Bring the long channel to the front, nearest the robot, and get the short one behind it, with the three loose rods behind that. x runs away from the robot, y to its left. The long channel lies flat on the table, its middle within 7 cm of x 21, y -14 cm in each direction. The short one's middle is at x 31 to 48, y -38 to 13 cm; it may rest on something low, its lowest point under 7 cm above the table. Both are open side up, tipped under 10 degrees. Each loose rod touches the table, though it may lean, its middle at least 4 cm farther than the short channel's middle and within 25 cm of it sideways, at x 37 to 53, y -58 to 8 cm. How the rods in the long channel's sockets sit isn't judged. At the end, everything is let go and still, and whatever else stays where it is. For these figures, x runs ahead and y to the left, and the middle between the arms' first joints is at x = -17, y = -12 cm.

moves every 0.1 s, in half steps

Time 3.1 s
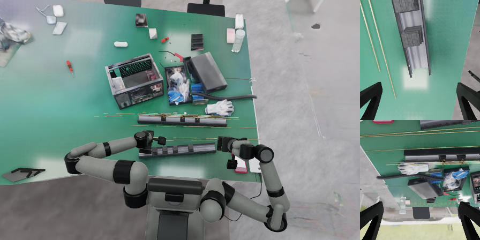C563 R562748346500584555400497505089e599742258 L455802359499600499494499400089e399713311

R505518510500504506500 L518508503
R506534520501508512500 L535510509502496500500
R508552527500514520500 L557520508502494500500
R508558529500516524500 L567524509502492500500
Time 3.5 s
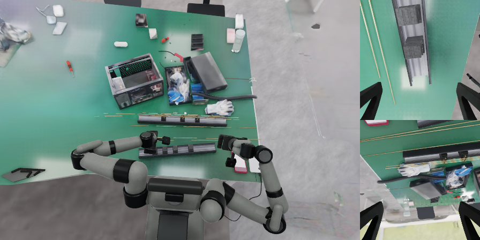C563 R564755351497583556402488513090e598745257 L462805359499600499498499400089e402718317

R508552525500512520500 L561522509e536536551
R508550525500512520500e492536495 L561522509502496498500e540532547
R508554529502514522500e490540497 L559520512502492500500
R508542529506514520500 L561514517504494500500
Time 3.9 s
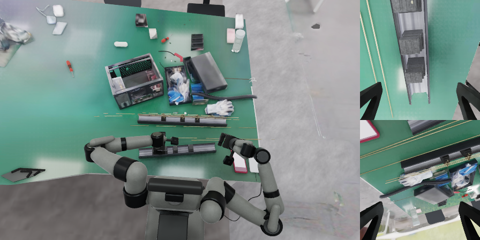C563 R566767356491583555406474523090e596751255 L474810360499600498501498400089e410727326

R508538531506514520500 L567518511502496498500
R508552531502514522500 L565522513504494498500
R506550528500512520500 L561520513504494498500
R508554527500514520500e492528503 L559518512502494498500
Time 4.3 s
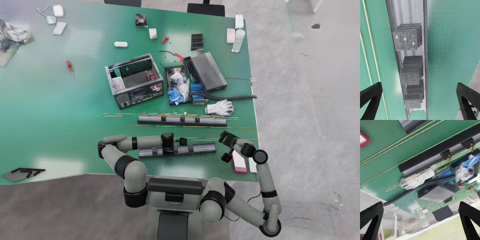C563 R568777362485581557413462532090e596754254 L486815360500600498504498400089e419737332

R513556535502516522500e492530505 L555516516504492498500
R513540533504514520500 L549512516504494498500
R511534533505512518500 L525504510e525506512
R512542531503514518500 L505498512e509490507
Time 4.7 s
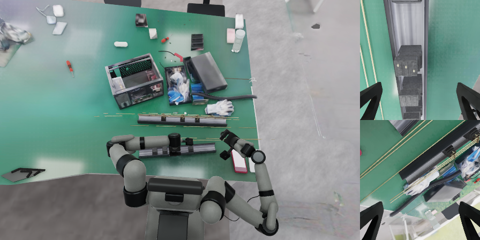C563 R570787368481578560423450540090e595758254 L494819360501600497507497400089e426743335

R510542525501512518500 L495494512
R508526519501508512500e495520510 L497492516
R505522518501506508500e493522511 L497492510
R506512520503506508500 L497492510
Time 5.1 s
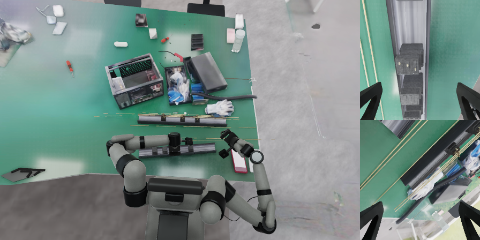C563 R571794371478576561430444544090e594761255 L494818361500600498508498400089e426742336

R507512515503504508500 L499494508
R507512514503504508500 L498496506
R503510512502504506500 L500496506
R503508510e494514506 L500498504e502486506
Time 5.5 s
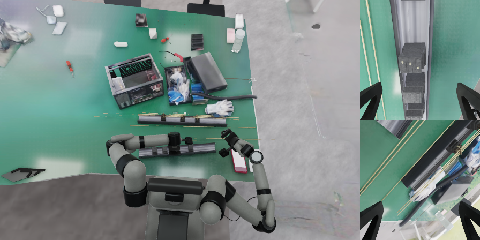C563 R572797373477575562434441546090e594762256 L494818362501600499508499400089e426742336

R503504510502502504500e492516507 Le502484506
R505502510
R503506508500502504500
R501506508 L500502494
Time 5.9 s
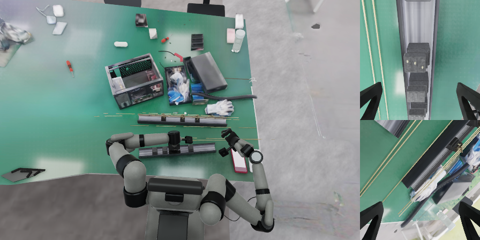C563 R573798374476574562436440547090e593763257 L493817363501600500508500400089e426740336

R500502506 L500502494
R502498506 L500502496
R500498504
R500498504
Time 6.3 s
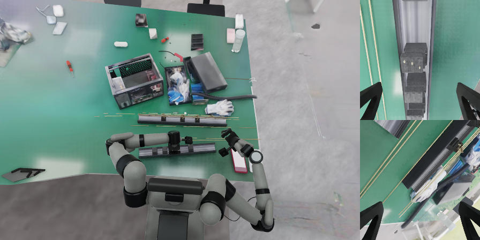C563 R573798374476574562436439547090e593763257 L493817363501600499508499400089e426740336

R500498504
R500498504
hold
hold
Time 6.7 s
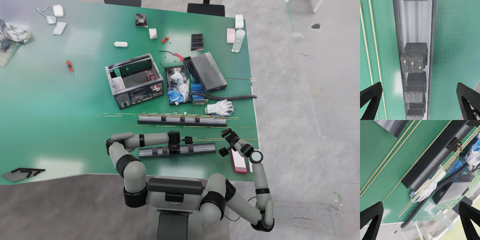C563 R573798374476574563436439547090e593763257 L493817363501600499508499400089e426740336

hold
L500524502
L498548506
L498560504
L502558498
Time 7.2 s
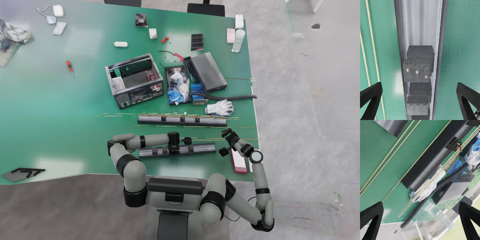C563 R573798374476574563436439547090e593763257 L492825364500600500508500400089e427743336

L504548498
L504536498
L504530498
L502526498e508504501
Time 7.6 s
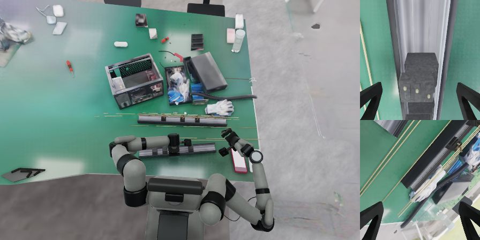C563 R573798374476574563436439547090e593763257 L493832365500600500508500400089e428746335

L502522498e508502503
L502516496
L504508504
L504510502
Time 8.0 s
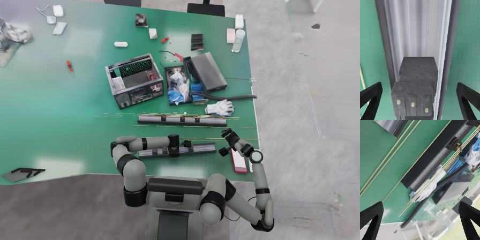C563 R573798374476574563436439547090e593763257 L492835364500600499508499400089e429747335

L504510502
L504512500
L504512498
L502508498500500500460
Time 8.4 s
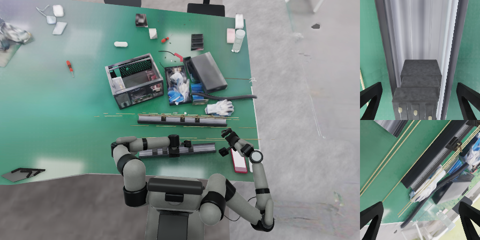C563 R573798374476574563436439547090e593763257 L493837364500600499508499400083e430748335

L502504498500500500460e504496504
L504502498500500500464
L502502500500500500484
L502502500500500500484
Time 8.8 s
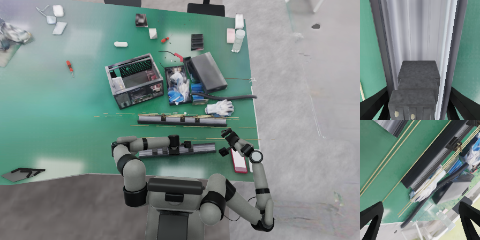C563 R573798374476574563436439547090e593763257 L493838364500600499509499400057e430747336

L502502500500500500484
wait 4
L500476500
L498450502
L479438514502502500490
L456442529504504500490
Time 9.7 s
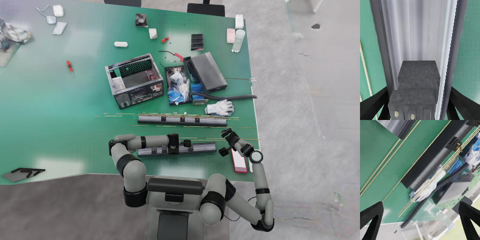C563 R573798374476574563436439547090e593763257 L491830364501600499507499400057e427742336

L438450533502504500490
L436452529500504500490
Re492514501 L440454529500506500490
Re490516501 L440454531502506500490
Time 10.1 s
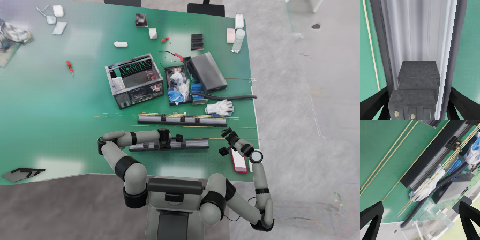C563 R573798375476573563437438547090e593764258 L478823369501600498504498400057e419729333

L462468525
R488504505496504500500 L462468523502504502490
R477508514492506501500 L458464523500506500490
R467506521490508503500 L438454533502504500490
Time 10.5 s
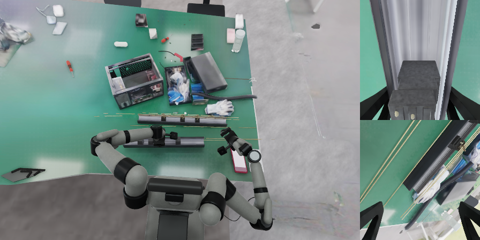C563 R571800376478576561439440552090e593765259 L470818373501600498500498400057e415721330

R475496514494504500500 L452464530
R465498521492506501500 L456466525502504502490
R452508528486512503500 L456466523500506500490
R440506535484512501500 L438456535502506502490
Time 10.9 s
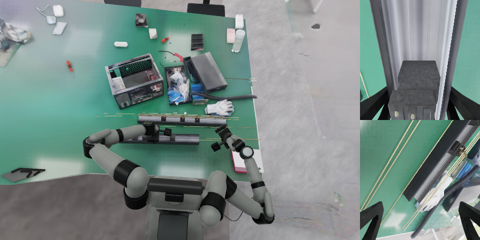C563 R564803380480581556445444562090e595763265 L461812377501600497497498400057e411714326

R468492529494508498500 L448466530
R468492529494508498500e501502542 L452470526502502502490
R456502533488514501500 L452472524500506498490
R441502539484514505500 L436464533502506500490
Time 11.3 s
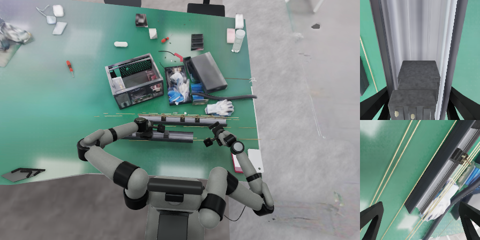C563 R555806384484586548451450571090e596763275 L451808380502600497493497400057e408709322

R467484537494510502500 L446468532
R469488536494512500500 L452472532
R457502535488514503500 L452474532
R439504541485514507500 L435472537
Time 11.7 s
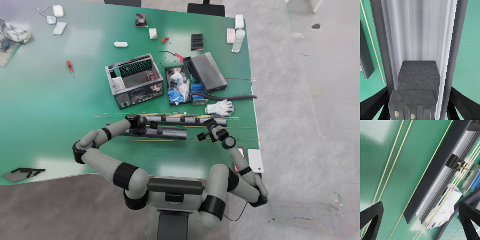C563 R549808389487589543457456579090e592766283 L443805384502600497492497400057e406707319

R463488537494510502500 L444476530
R458490533494510502500 L452482528
R448502534486514503500 L450484530
R433504541485514507500 L433482539
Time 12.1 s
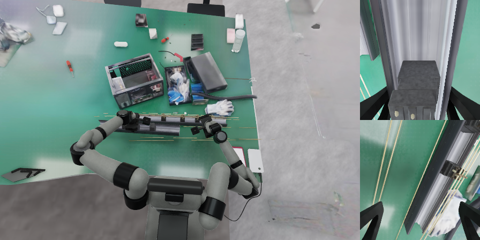C563 R541810396490593534467464587090e584770294 L430802391502600498493499400057e405706317

R454490534494508504500 L448488526
R456490531492508505500e474492552 L450492522
R446502532486512503500e467486565 L448494526
R435502541484514505500 L430490535
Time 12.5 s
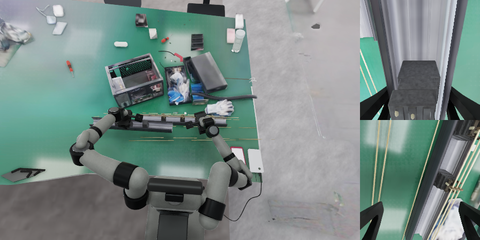C563 R533813401491596527476472593090e578770304 L419802395501600499493499400057e404707317

R450488532492508505500 L452492524
R450492530492508505500 L456494521
R444502530486512503500e459476561 L450494526
R429504538482514505500e447468574 L431490537
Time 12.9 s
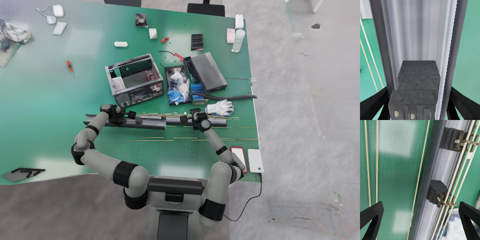C563 R527815406492598520485479597090e571769313 L411801399502600499493499400057e404709319

R446486530492506505500 L452492522
R446486534492508505500 L459498519
R440498531486512505500 L464498523
R432502531484512505500e438462561 L452494528
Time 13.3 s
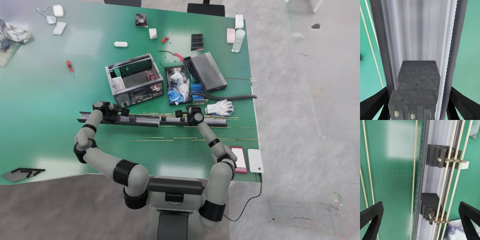C563 R518818412491599510496490599090e560765324 L399801404501600499493499400057e405713322

R440490525492504505500e460456549 L463494517
R454484528496504504500 L486496507
R461490521494504502500 L502496506
R459494515494504504500 L507494508
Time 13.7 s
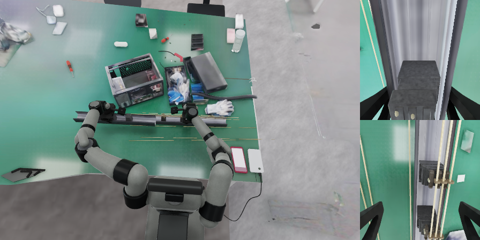C563 R512818415490599504501496600090e553759331 L395801405501600499494499400057e406714323

R465490515496502504500 L504492506
R473486516498502502500e478464524 L500492504
R475486514e484462523 L500492504
R475486512500500502500 L498494504
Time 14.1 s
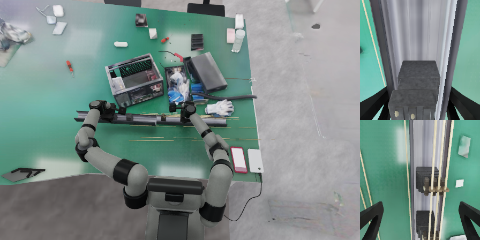C563 R510818417489599502504498600090e550755334 L396801406501600499494499400057e406714323

R473488510498500502500 L500496502
R470492506
R473488510498500502500
R477486510e485478513
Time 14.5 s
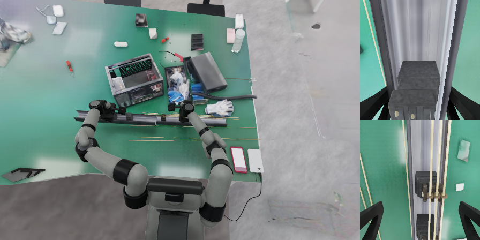C563 R508819418489599500506501600090e547753336 L396801406501600499493499400057e406714323

R481486508e493480509
R484486505
R486490501
R486494499
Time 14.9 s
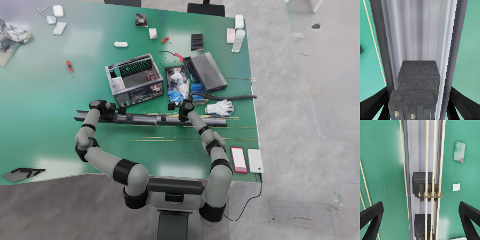C563 R507818419489599500506500600090e546751337 L396800406501600499493499400057e406714323

R484492499
R488492501
R490494501
R492496501
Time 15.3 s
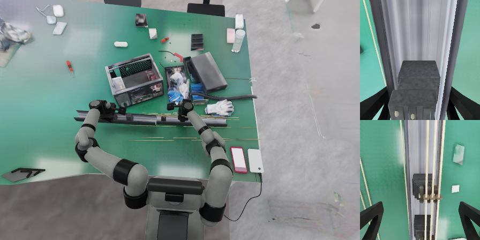C563 R506818419488599501505500600090e546751337 L396800406501600499493499400057e406714323

R496498498
hold
hold
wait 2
R494528504
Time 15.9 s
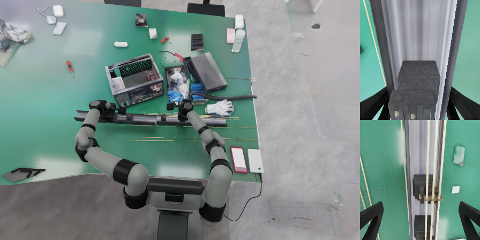C563 R506818419488599501505500600090e545751337 L396800406501600499493499400057e406714323

R491554509
R486562507502500500500
R490540499
R490530499
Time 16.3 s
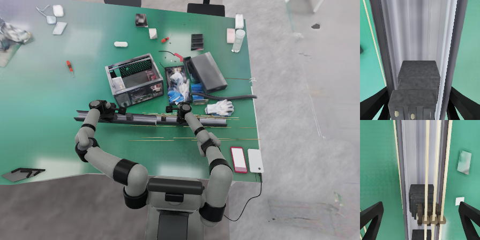C563 R504827420489599501505499600090e539751338 L396800406501600499493499400057e406714323

R496532502
R496534500
R494530498
R494524498
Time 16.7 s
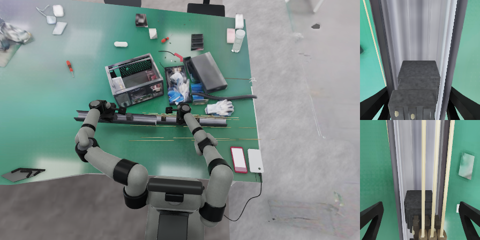C563 R503832421489599502505499600090e535751338 L396800406501600499493499400057e406714323

R494520498
R496518498
R496518496
R496518496
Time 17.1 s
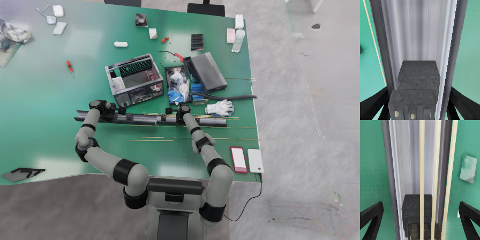C563 R503834421489599502505498600090e532750339 L396800406501600499493499400057e406714323

R496518496
R496516494
R496512494498498502460
R498508494498500502460
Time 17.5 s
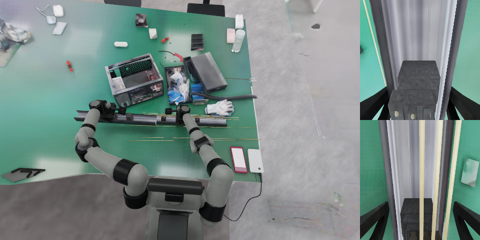C563 R502835421488599502505498600076e530749339 L396800406501600499493499400057e406714323

R500508494498500500465
R502506498500500500485
R502506498500500500485
R502506498500500500485
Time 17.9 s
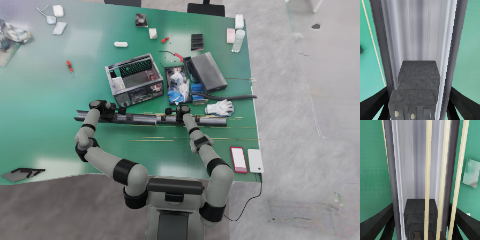C563 R502836421488599501505499600057e530749339 L396800406501600499493499400057e406714323

R504506498
R502506498
R500504498
R500504498
R502504498
R500504498
R498504498
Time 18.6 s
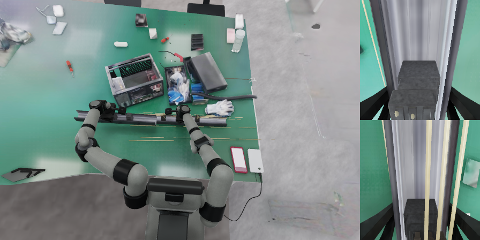C563 R502835421488599502505499600057e530749339 L396800406501600499493499400057e406714323

R500504498
R502506498
R502488498
R502470498
R498458472
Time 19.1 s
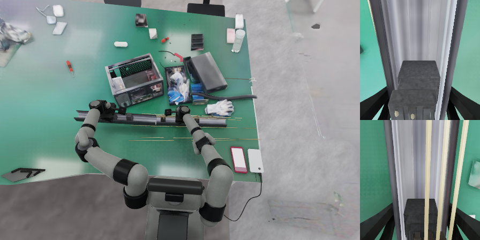C563 R501834418488599500504500600057e534749339 L396800406501600499493499400057e406714323

R501448458
R505456465
R513476463
R506490445
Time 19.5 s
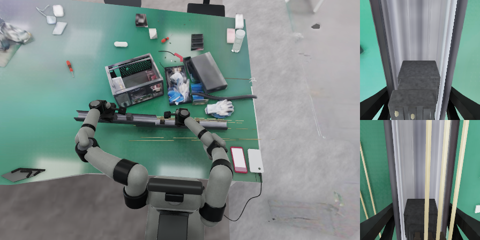C563 R501829409488599502505499600057e548752335 L396800406501600499493499400057e406714323

R491494429
R488496453
R493492460
R494488452
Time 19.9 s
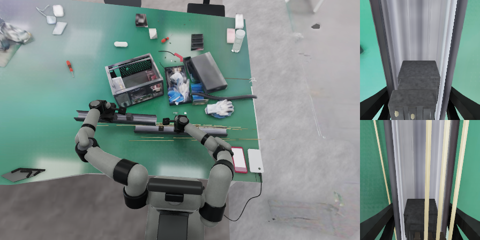C563 R499829397488599501505500600057e556755331 L396800406501600499493499400057e406714323

R487492433e534522471
R493498454e521518480
R493498454
R494490450
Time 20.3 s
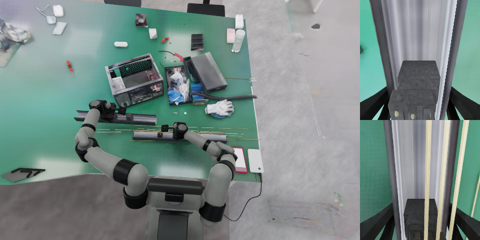C563 R498829386488599500505500600057e561758326 L396800406501600499493499400057e406714323

R485488437
R491494459
R496502470
R498502476
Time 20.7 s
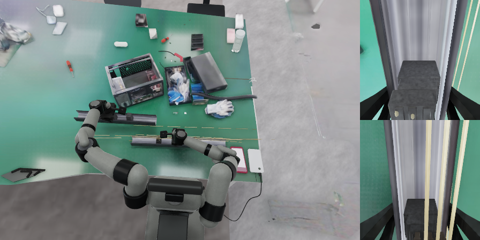C563 R496830376488599500505500600057e564760323 L396800406501600499493499400057e406714323

R493504466
R496506472
R497506484
R496502496
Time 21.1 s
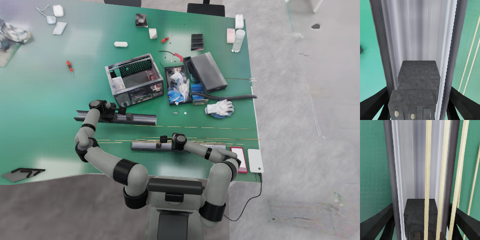C563 R496833370488599499505501600057e565762321 L396800406501600499493499400057e406714323

R496502496
R496502494
R496502496
R496500498
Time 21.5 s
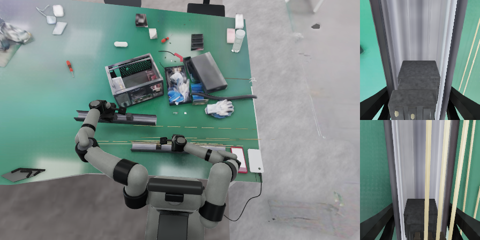C563 R496835368488599500505501600057e565763320 L396800406501600499493499400057e406714323

R496500498
R498502496
R498500496
hold
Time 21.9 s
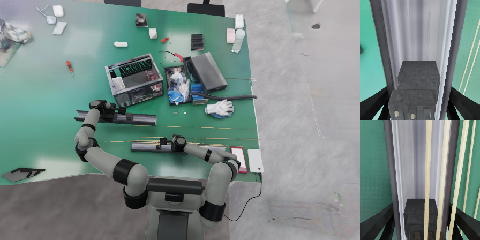C563 R496836368488599501505500600057e565764319 L396800406501600499493499400057e406714323

R496498500
R496498500
hold
R498498500502502500529
R498498500502502500529
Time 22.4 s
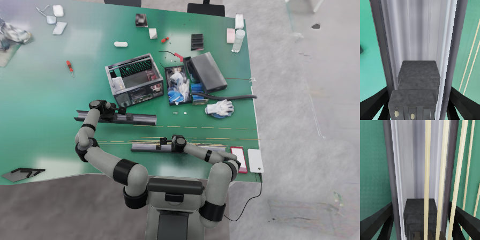C563 R496835368488599502505499600071e565764319 L396800406501600499493499400057e406714323

R498500498500500500523
hold
hold
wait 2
R504474500
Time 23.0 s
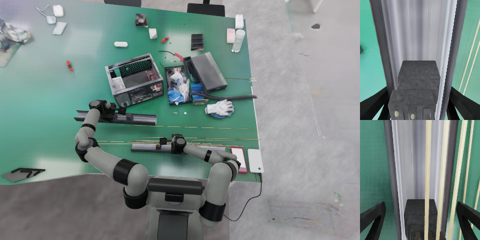C563 R495835368488599502505499600084e566763319 L396800406501600499493499400057e406714323

R506448500
R512412505
R527398510
R540432531500502496500
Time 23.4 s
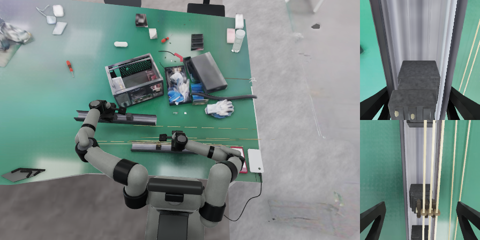C563 R496819369487599502504498600084e569756322 L396800406501600499493499400057e406714323

R552474550500502494500
R545500543500502494500
R545504541500502494500
R544500553500500494500
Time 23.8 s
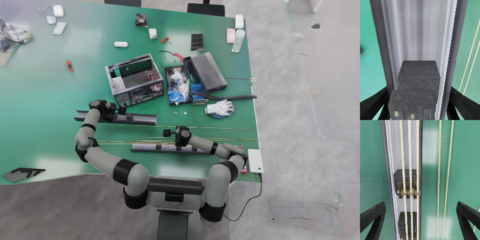C563 R503818376490600502504498600084e571752324 L396800406501600499493499400057e406714323

R540498549
R540498547500502496500
R542500551498500496500
R542500549
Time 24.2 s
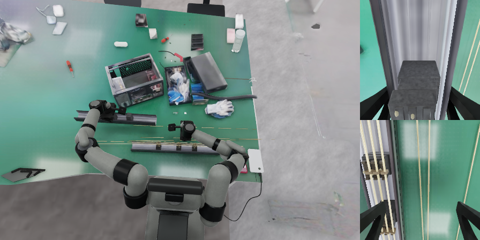C563 R512819386494600502505499600084e571749325 L396800406501600499493499400057e406714323

R538496545500502496500
R538498551500498496500
R538496549
R536496547500502496500
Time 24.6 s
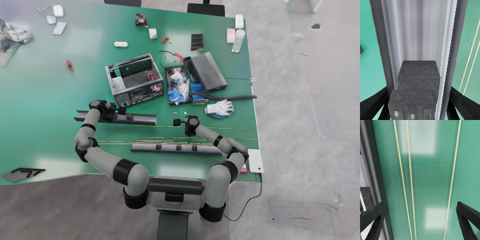C563 R519820394497600501505499600084e571748326 L396800406501600499493499400057e406714323

R534496552500500496500
R536494547
R538502545502500496494
R538514549500498496494
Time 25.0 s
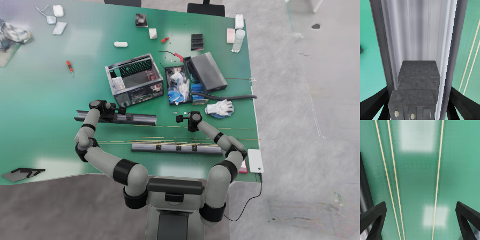C563 R525822402499600501504499600080e569747328 L396800406501600499493499400057e406714323

R535510539
R526522524500502500475
R513534517502500502475
R521544514502502500486
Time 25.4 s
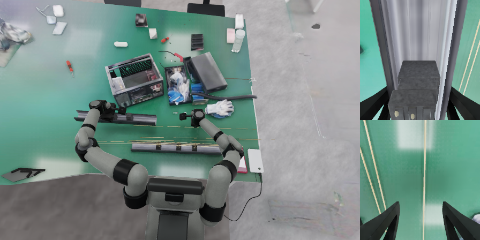C563 R530827407501600501504499600051e566748330 L396800406501600499493499400057e406714323

R514532503
R509520507500500502478
R509516513502500502477
R513518511502502500487
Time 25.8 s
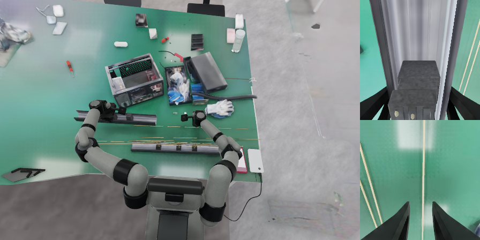C563 R532832408500600501504499600026e564751330 L396800406501600499493499400057e406714323

R510520503
R506514506
R507510510
R509508507
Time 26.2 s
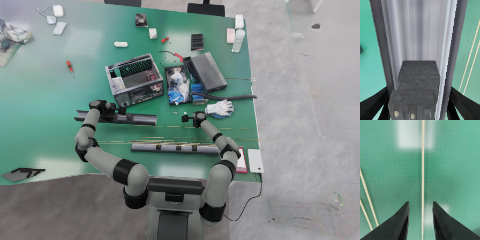C563 R533835408501600501504499600027e563752330 L396800406501600499493499400057e406714323

R506510506
R508510505
R506508506
R504504506
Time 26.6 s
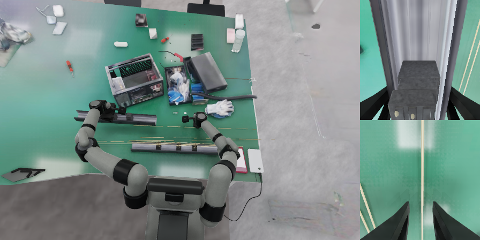C563 R534837408501600500504500600027e562752330 L396800406501600499493499400057e406714323

R502500504
R502498504
R504498506
R504498504
R502498504
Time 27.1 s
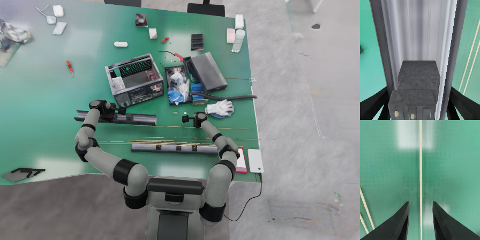C563 R534837409500600501505499600027e562753330 L396800406501600499493499400057e406714323

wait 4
R500506500
R500510500
R498512498
R496512498498498500500
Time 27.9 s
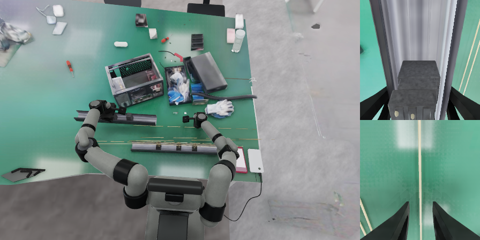C563 R534838409501600501505499600027e562753330 L396800406501600499493499400057e406714323

R496512500
R496510500
R496512498
R496512498
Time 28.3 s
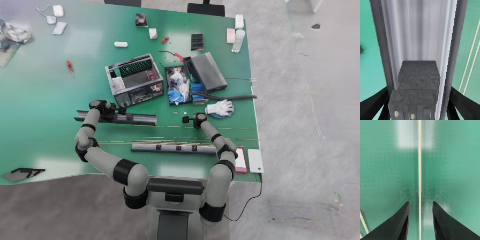C563 R534841409501600500504499600027e560754330 L396800406501600499493499400057e406714323

R498510498
R498508500
R496508500
R496508500
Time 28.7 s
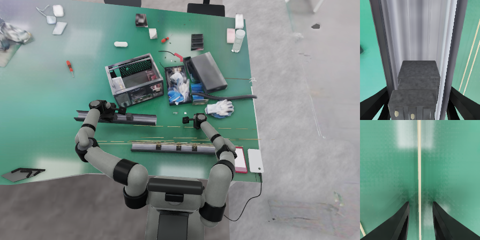C563 R534842409501600500504500600027e559754330 L396800406501600499493499400057e406714323

R496508498
R498508500
R500500500
hold
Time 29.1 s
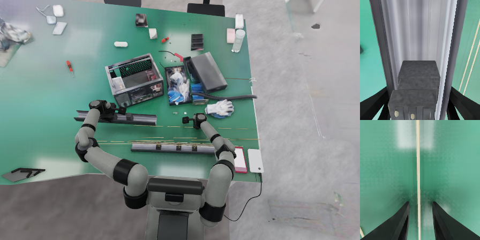C563 R534842409501600500504500600027e559755331 L396800406501600499493499400057e406714323

hold
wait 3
R500500500500500500473
R500500500500500500473
R500500500500500500486
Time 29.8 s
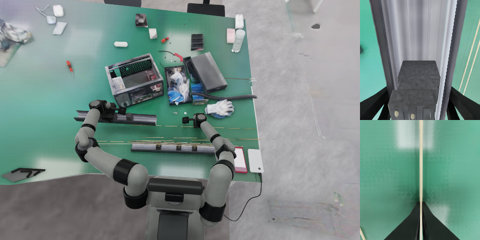C563 R534842410501600501504499600002e559755331 L396800406501600499493499400057e406714323

hold
hold
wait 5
R498488502
R500476502
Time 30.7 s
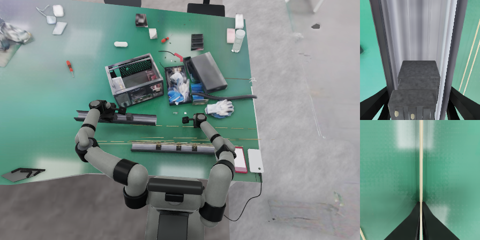C563 R533842409500600501504499600002e558754331 L396800406501600499493499400057e406714323

R488478521506502500499
R483484541512506499499
R474490552516506499499
R464488551516504501499
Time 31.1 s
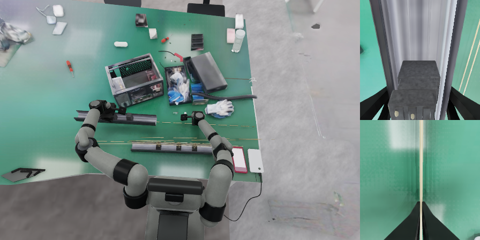C563 R532840415501600506506493600002e555754332 L396800406501600499493499400057e406714323

R473490536510502501499
R480494532508502499499
R486496529508502499499
R482498527508502501499
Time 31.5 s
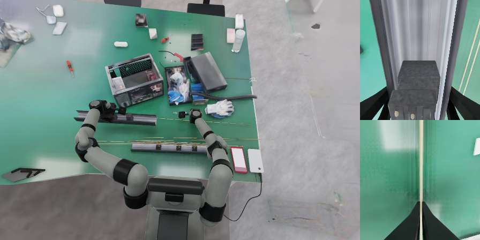C563 R528840422502599513508487599002e548753335 L396800406501600499493499400057e406714323

R482496523506502502499
R487500517
R491502513
R491502513
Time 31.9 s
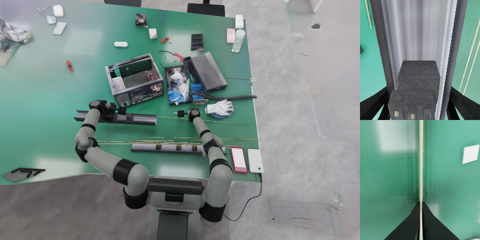C563 R527841424502599515509485598002e542752337 L396800406501600499493499400057e406714323

R491502511
R487502511e474498506
R487502509
R486506501
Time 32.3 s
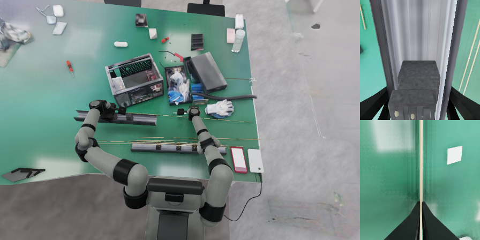C563 R526841427502598517509483598002e538751338 L396800406501600499493499400057e406714323

R491512491
R497506492
hold
hold
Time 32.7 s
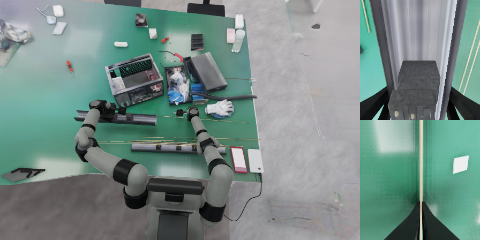C563 R524842427501599516509483598002e537752338 L396800406501600499493499400057e406714323

hold
R502502498500500500519
R500502498500500500519
R504498502500500498515
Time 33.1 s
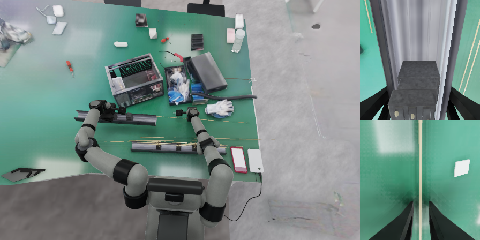C563 R524842426501599516508484598019e537752338 L396800406501600499493499400057e406714323

R506500500
hold
hold
hold
R497476492
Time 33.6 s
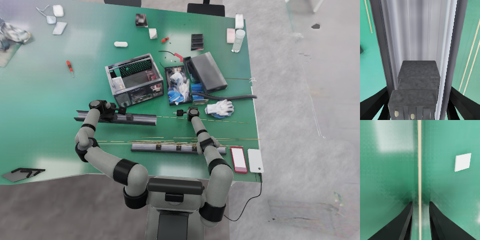C563 R524842425501599515508485598019e539751338 L396800406501600499493499400057e406714323

R501452486
R520458466496498500521
R547476454496498496521
R549500432492500497512e595514463
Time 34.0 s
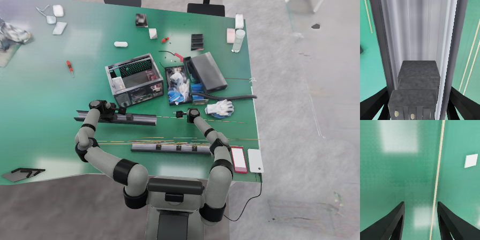C563 R524835418500599513506487599039e552748335 L396800406501600499493499400057e406714323

R530508446494500498500e562516471
R522506448494498500518
R521508436492496499518
R517506431490496499511
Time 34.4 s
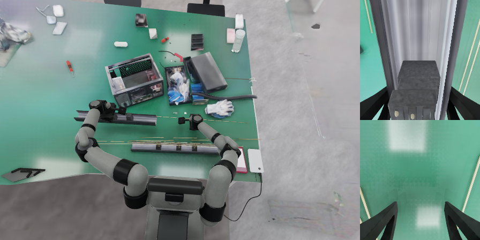C563 R528836406500600508503492600056e564749330 L396800406501600499493499400057e406714323

R522506446492498499500
R519504458496498500515
R511502465496498500515
R510504467496500500509
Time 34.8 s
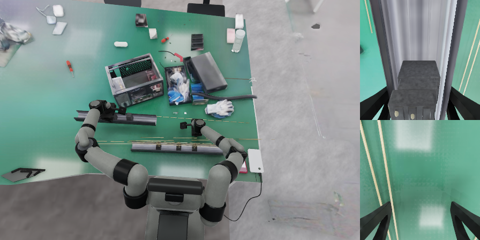C563 R530837398500600504502496600070e570748326 L396800406501600499493499400057e406714323

R508502473
R506502479498498500500
R505504482
R503502486
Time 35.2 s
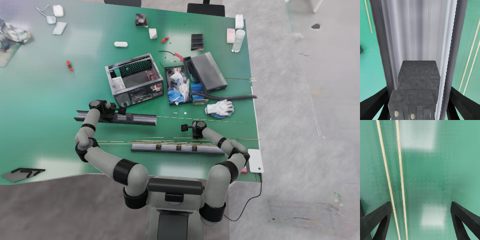C563 R532838394500600502501498600070e572748325 L396800406501600499493499400057e406714323

R499500486
R503502488498500500500
R505502488
R503502488
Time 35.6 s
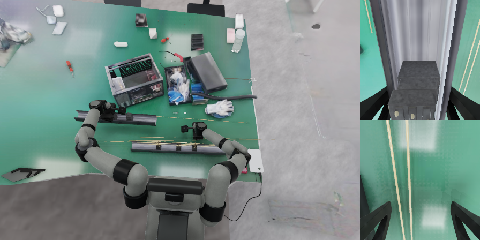C563 R532838392500600501501499600070e574748324 L396800406501600499493499400057e406714323

R499500492
hold
hold
hold
R500504498500498500508
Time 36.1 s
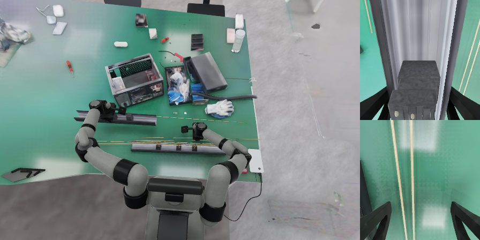C563 R532838391500600501501499600072e574748324 L396800406501600499493499400057e406714323

R500510500500498500508
R502514500500498500505
R500514502
R500512504
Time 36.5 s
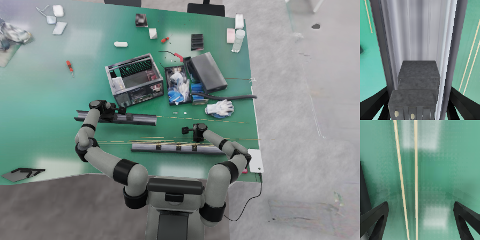C563 R533840390500600500501500600077e574749323 L396800406501600499493499400057e406714323

R496508506
R494508506
R495506508
R496506506
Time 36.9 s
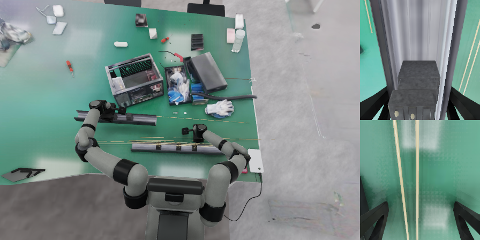C563 R533842389500600499501501600077e573750323 L396800406501600499493499400057e406714323

R496506506
R497506508
R500500500500500500500
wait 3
R498500504
hold
R500500500500500500460
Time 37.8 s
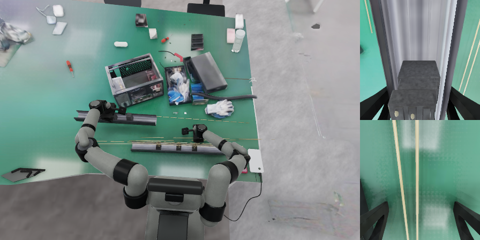C563 R533842390500600500501500600071e573750323 L396800406501600499493499400057e406714323

R500500500500500500460
R500500500500500500460
R500500500500500500460
R500500500500500500474
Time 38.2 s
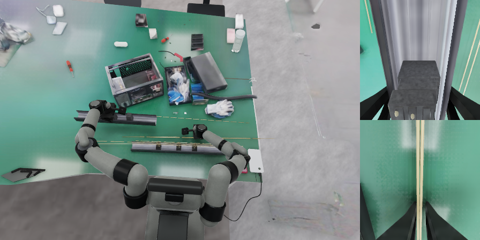C563 R533842390500600500501500600008e573750323 L396800406501600499493499400057e406714323

R500500500500500500490
hold
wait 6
R500488502
R500476504
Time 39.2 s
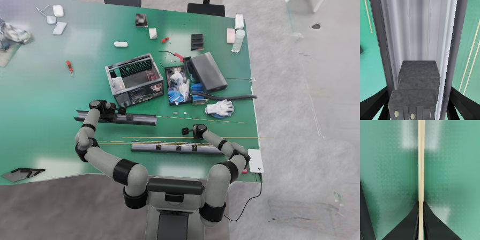C563 R532842389500600500501500600005e573750324 L396800406501600499493499400057e406714323

R492476527502502500497
R490482553
R485490565504506500497
R475486570506504502497
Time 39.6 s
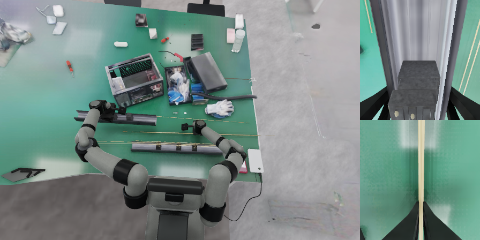C563 R532840398501600500505500600005e568750327 L396800406501600499493499400057e406714323

R471486570506502502497
R475488570506502500497
R475488568506504500497
R474488560504502502497
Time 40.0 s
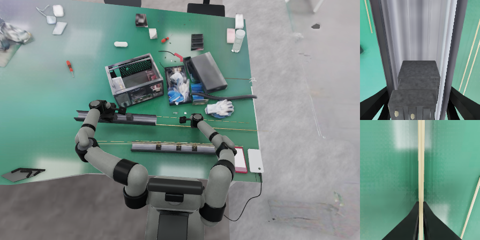C563 R529840410501600503508497600005e557750333 L396800406501600499493499400057e406714323

R477488544504500502497
R481494536
R484498533504500500497
R486500531
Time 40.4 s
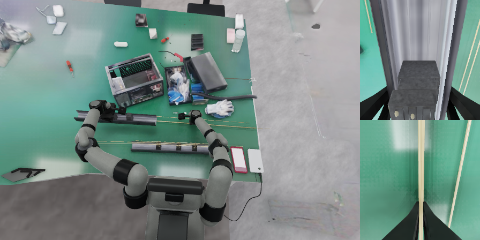C563 R527840416501600504509496600005e548749336 L396800406501600499493499400057e406714323

R486496525
R485496519e471498508
R489500519
R491506513
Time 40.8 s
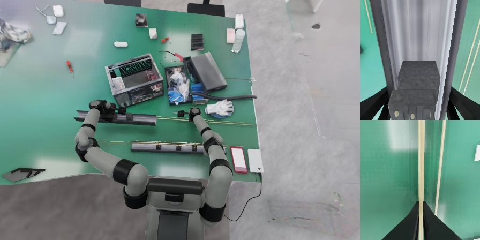C563 R527840420502600506509494599005e542748338 L396800406501600499493499400057e406714323

R488512503
R486508507
R489506511
R488506505
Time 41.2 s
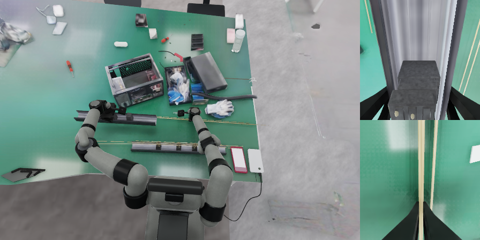C563 R527841422502600506509494599005e538749339 L396800406501600499493499400057e406714323

R486508495
R490502499
R494496502
R492496503
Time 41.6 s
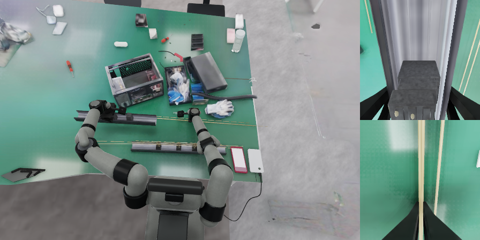C563 R526842421502600505509494599005e537750339 L396800406501600499493499400057e406714323

R494498502
R496498502
R496498500
hold
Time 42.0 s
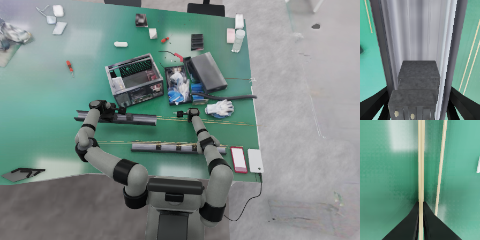C563 R525842421501600505508495600005e537750339 L396800406501600499493499400057e406714323

hold
R504498502
R504498502
hold
R502500502500502500517
R502498502500502500517
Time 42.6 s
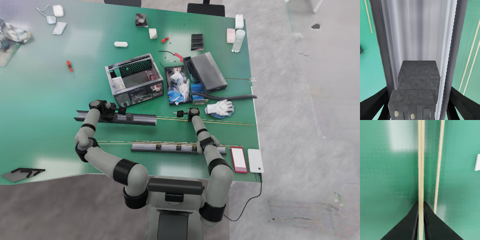C563 R526842422501600506509494599012e537750339 L396800406501600499493499400057e406714323

R498500498500500500514
R494502496
R504500502
R506500502
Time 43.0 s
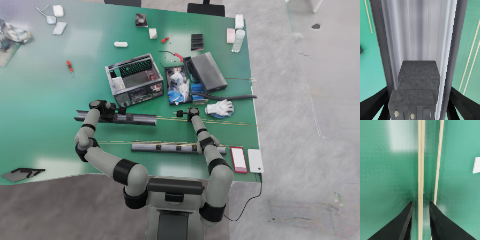C563 R525842422501600506508494600020e537749339 L396800406501600499493499400057e406714323

hold
R500476496 L526508500
R500450496 L552516502
R530428504 L572522503
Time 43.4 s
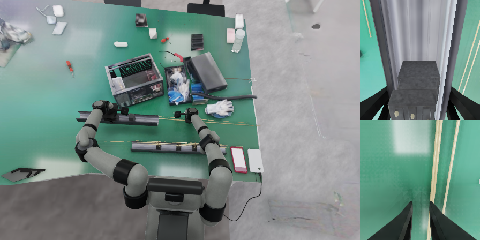C563 R521838419499600503506497600020e539743340 L401802405500600498494498400057e406714323

R555420508506504496500 L579524506
R556430496 L579524506
R544454497 L557514506
R547464490e563484485 L556514504
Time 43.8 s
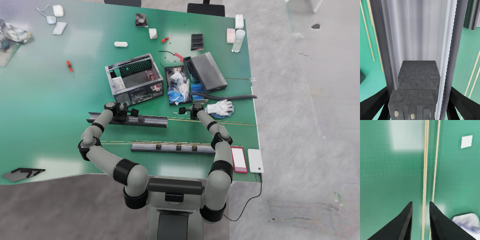C563 R529825419500600506508494600020e552735338 L414807405501600498493498400057e408715325

R554464478e573484478 L563518505
R564462471 L575524504
R559472481 L564520503
R557470484 L564518503
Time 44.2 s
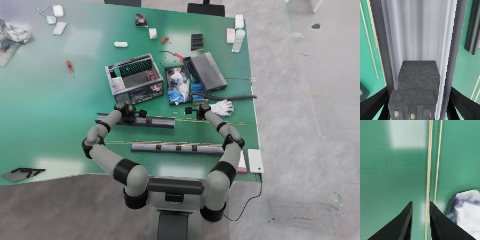C563 R539819415501600506508494599020e564731334 L425810406501600498493498400057e411717328

R550466476 L562520503
R552458472 L574526502
R555468482 L566522499
R555470482 L564524497
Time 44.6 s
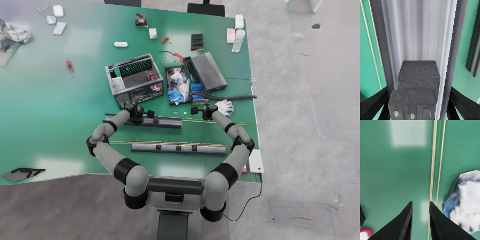C563 R547812411501600507508493599020e572725330 L437813407501600499493499400057e414719331

R550468474 L562528497
R554458472 L572530499
R549468482 L564524497
R545470481e534484471 L564524497
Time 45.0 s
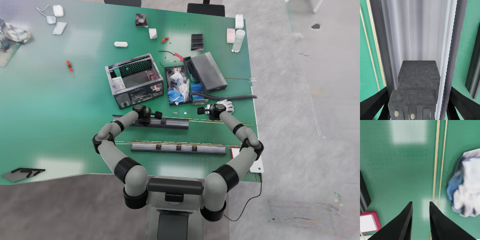C563 R557806407501600506509493599020e579719325 L449817407501600498493499400057e419723334

R542470475e536482467 L562528499
R550462474 L572532501
R549474482 L562526497
R535476487 L560524497
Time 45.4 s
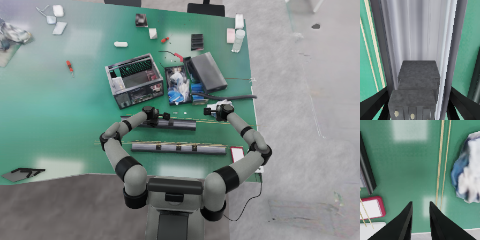C563 R565800403502600507510493599020e585716319 L461820407501600498493498400057e425727338

R517482489 L560526499
R515482487 L570532499
R519486491 L562524497
R511494491 L564522499
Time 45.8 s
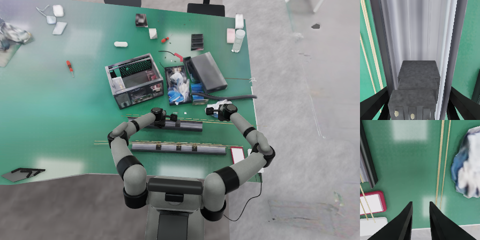C563 R568797402502600507509493599020e586714317 L472824407501600498493498400057e432731341

R498500494 L562524503
R496502494 L568528503
R498500496 L564520497e535532507
L556520498e531530506
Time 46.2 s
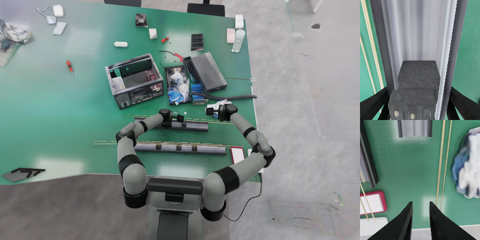C563 R568798401501600507509493599020e586713317 L483828408501600500493500400057e439736343

L540524499
L532530496
L534522495
L524518498
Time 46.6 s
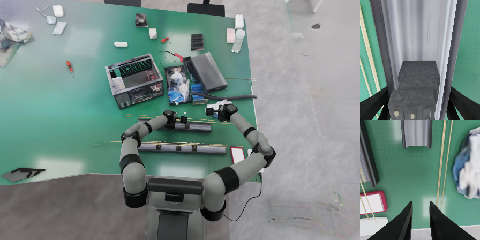C563 R568797401501600506508494599020e586713317 L487832407500600499493499400057e444739344

L514518499
L508520497
L508520497
L512514499
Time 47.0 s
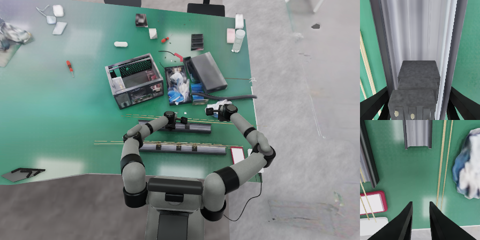C563 R568797401501600506508494599020e586713317 L487835407500600498494498400057e446741344

L514512499
L512512499
L512514499
L510510499
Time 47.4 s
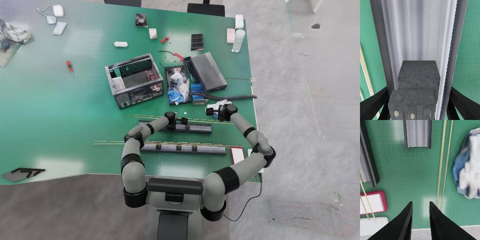C563 R568797401501600506508494599020e586713317 L488837407500600498494498400057e447742344

L510506499
L510504499
L510504499
L506502500
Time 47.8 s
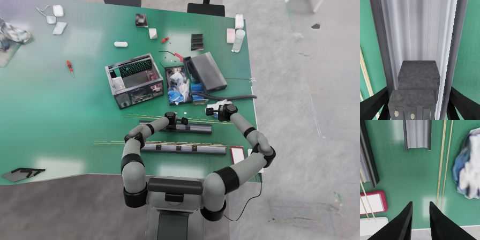C563 R568797401501600506508494599020e586713317 L489838407500600499494499400057e447743344

L504502500
L504502500
hold
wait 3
L502500500500502500524
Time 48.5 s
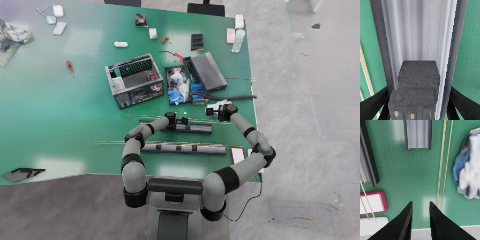C563 R568797401501600506508494599020e586713317 L489838407500600499493499400059e447743344

L502500500500502500524
L500500498500500500519
L492502497
L492502497
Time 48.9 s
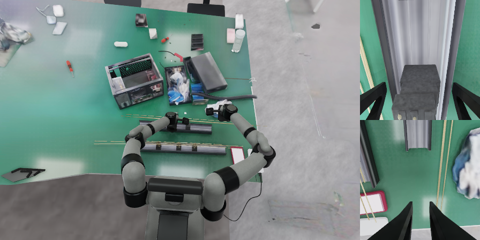C563 R568797401501600506508494599020e586713317 L490837408501600499492500400079e447743344

L494502498
L496502498
L498476498
L498450498
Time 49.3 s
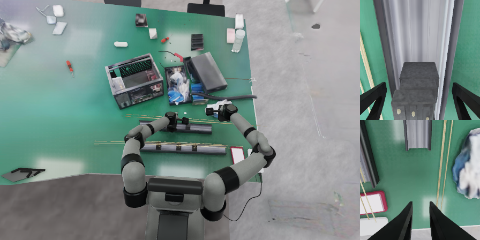C563 R568797401501600506508494599020e586713317 L490835407501600499493500400079e446741344

L494414500
L488392499
L463392485
L444402470
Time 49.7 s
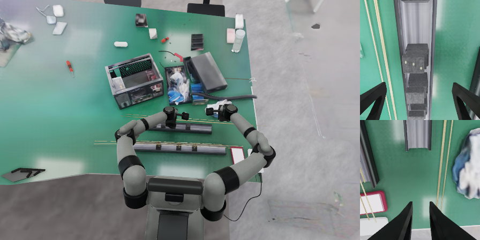C563 R568797401501600506508494599020e586713317 L488815405502600500492500400079e437730343

L425418458
L418424456
L437440467
L452456476
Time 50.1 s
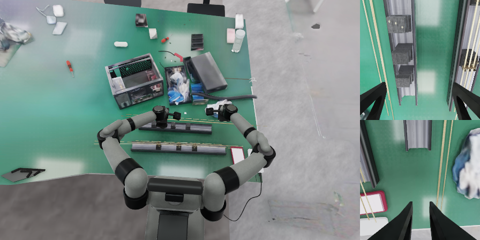C563 R568797401501600506508494599020e586713317 L475802398501600501493501400079e423718337

L475480486
L493494488
L500502494
L500502494
L500502494
L502502496
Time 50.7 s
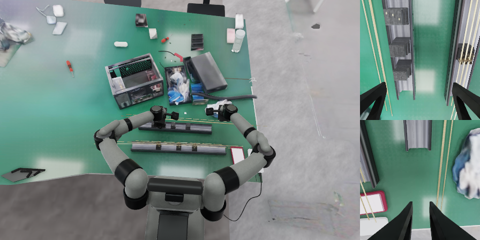C563 R568797401501600506508494599020e586713317 L473800397501600500493500400079e421716335

L502500496
hold
hold
hold
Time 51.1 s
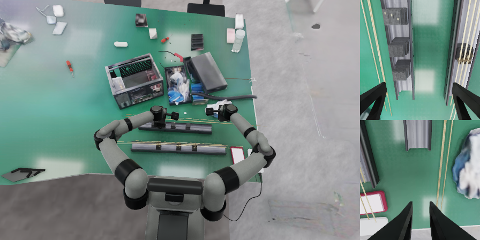C563 R568797401501600506508494599020e586713317 L473800397501600500493500400079e421716335

hold
hold
hold
hold
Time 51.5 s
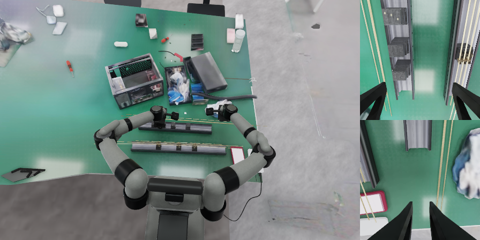C563 R568797401501600506508494599020e586713317 L473800397501600500493500400079e421716335

hold
hold
hold
hold
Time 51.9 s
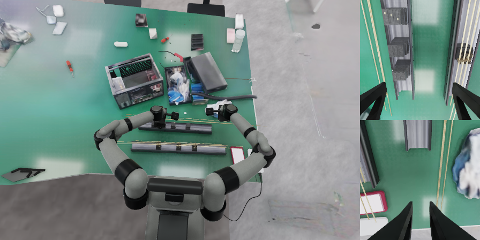C563 R568797401501600506508494599020e586713317 L473800397501600500493500400079e421716335

done
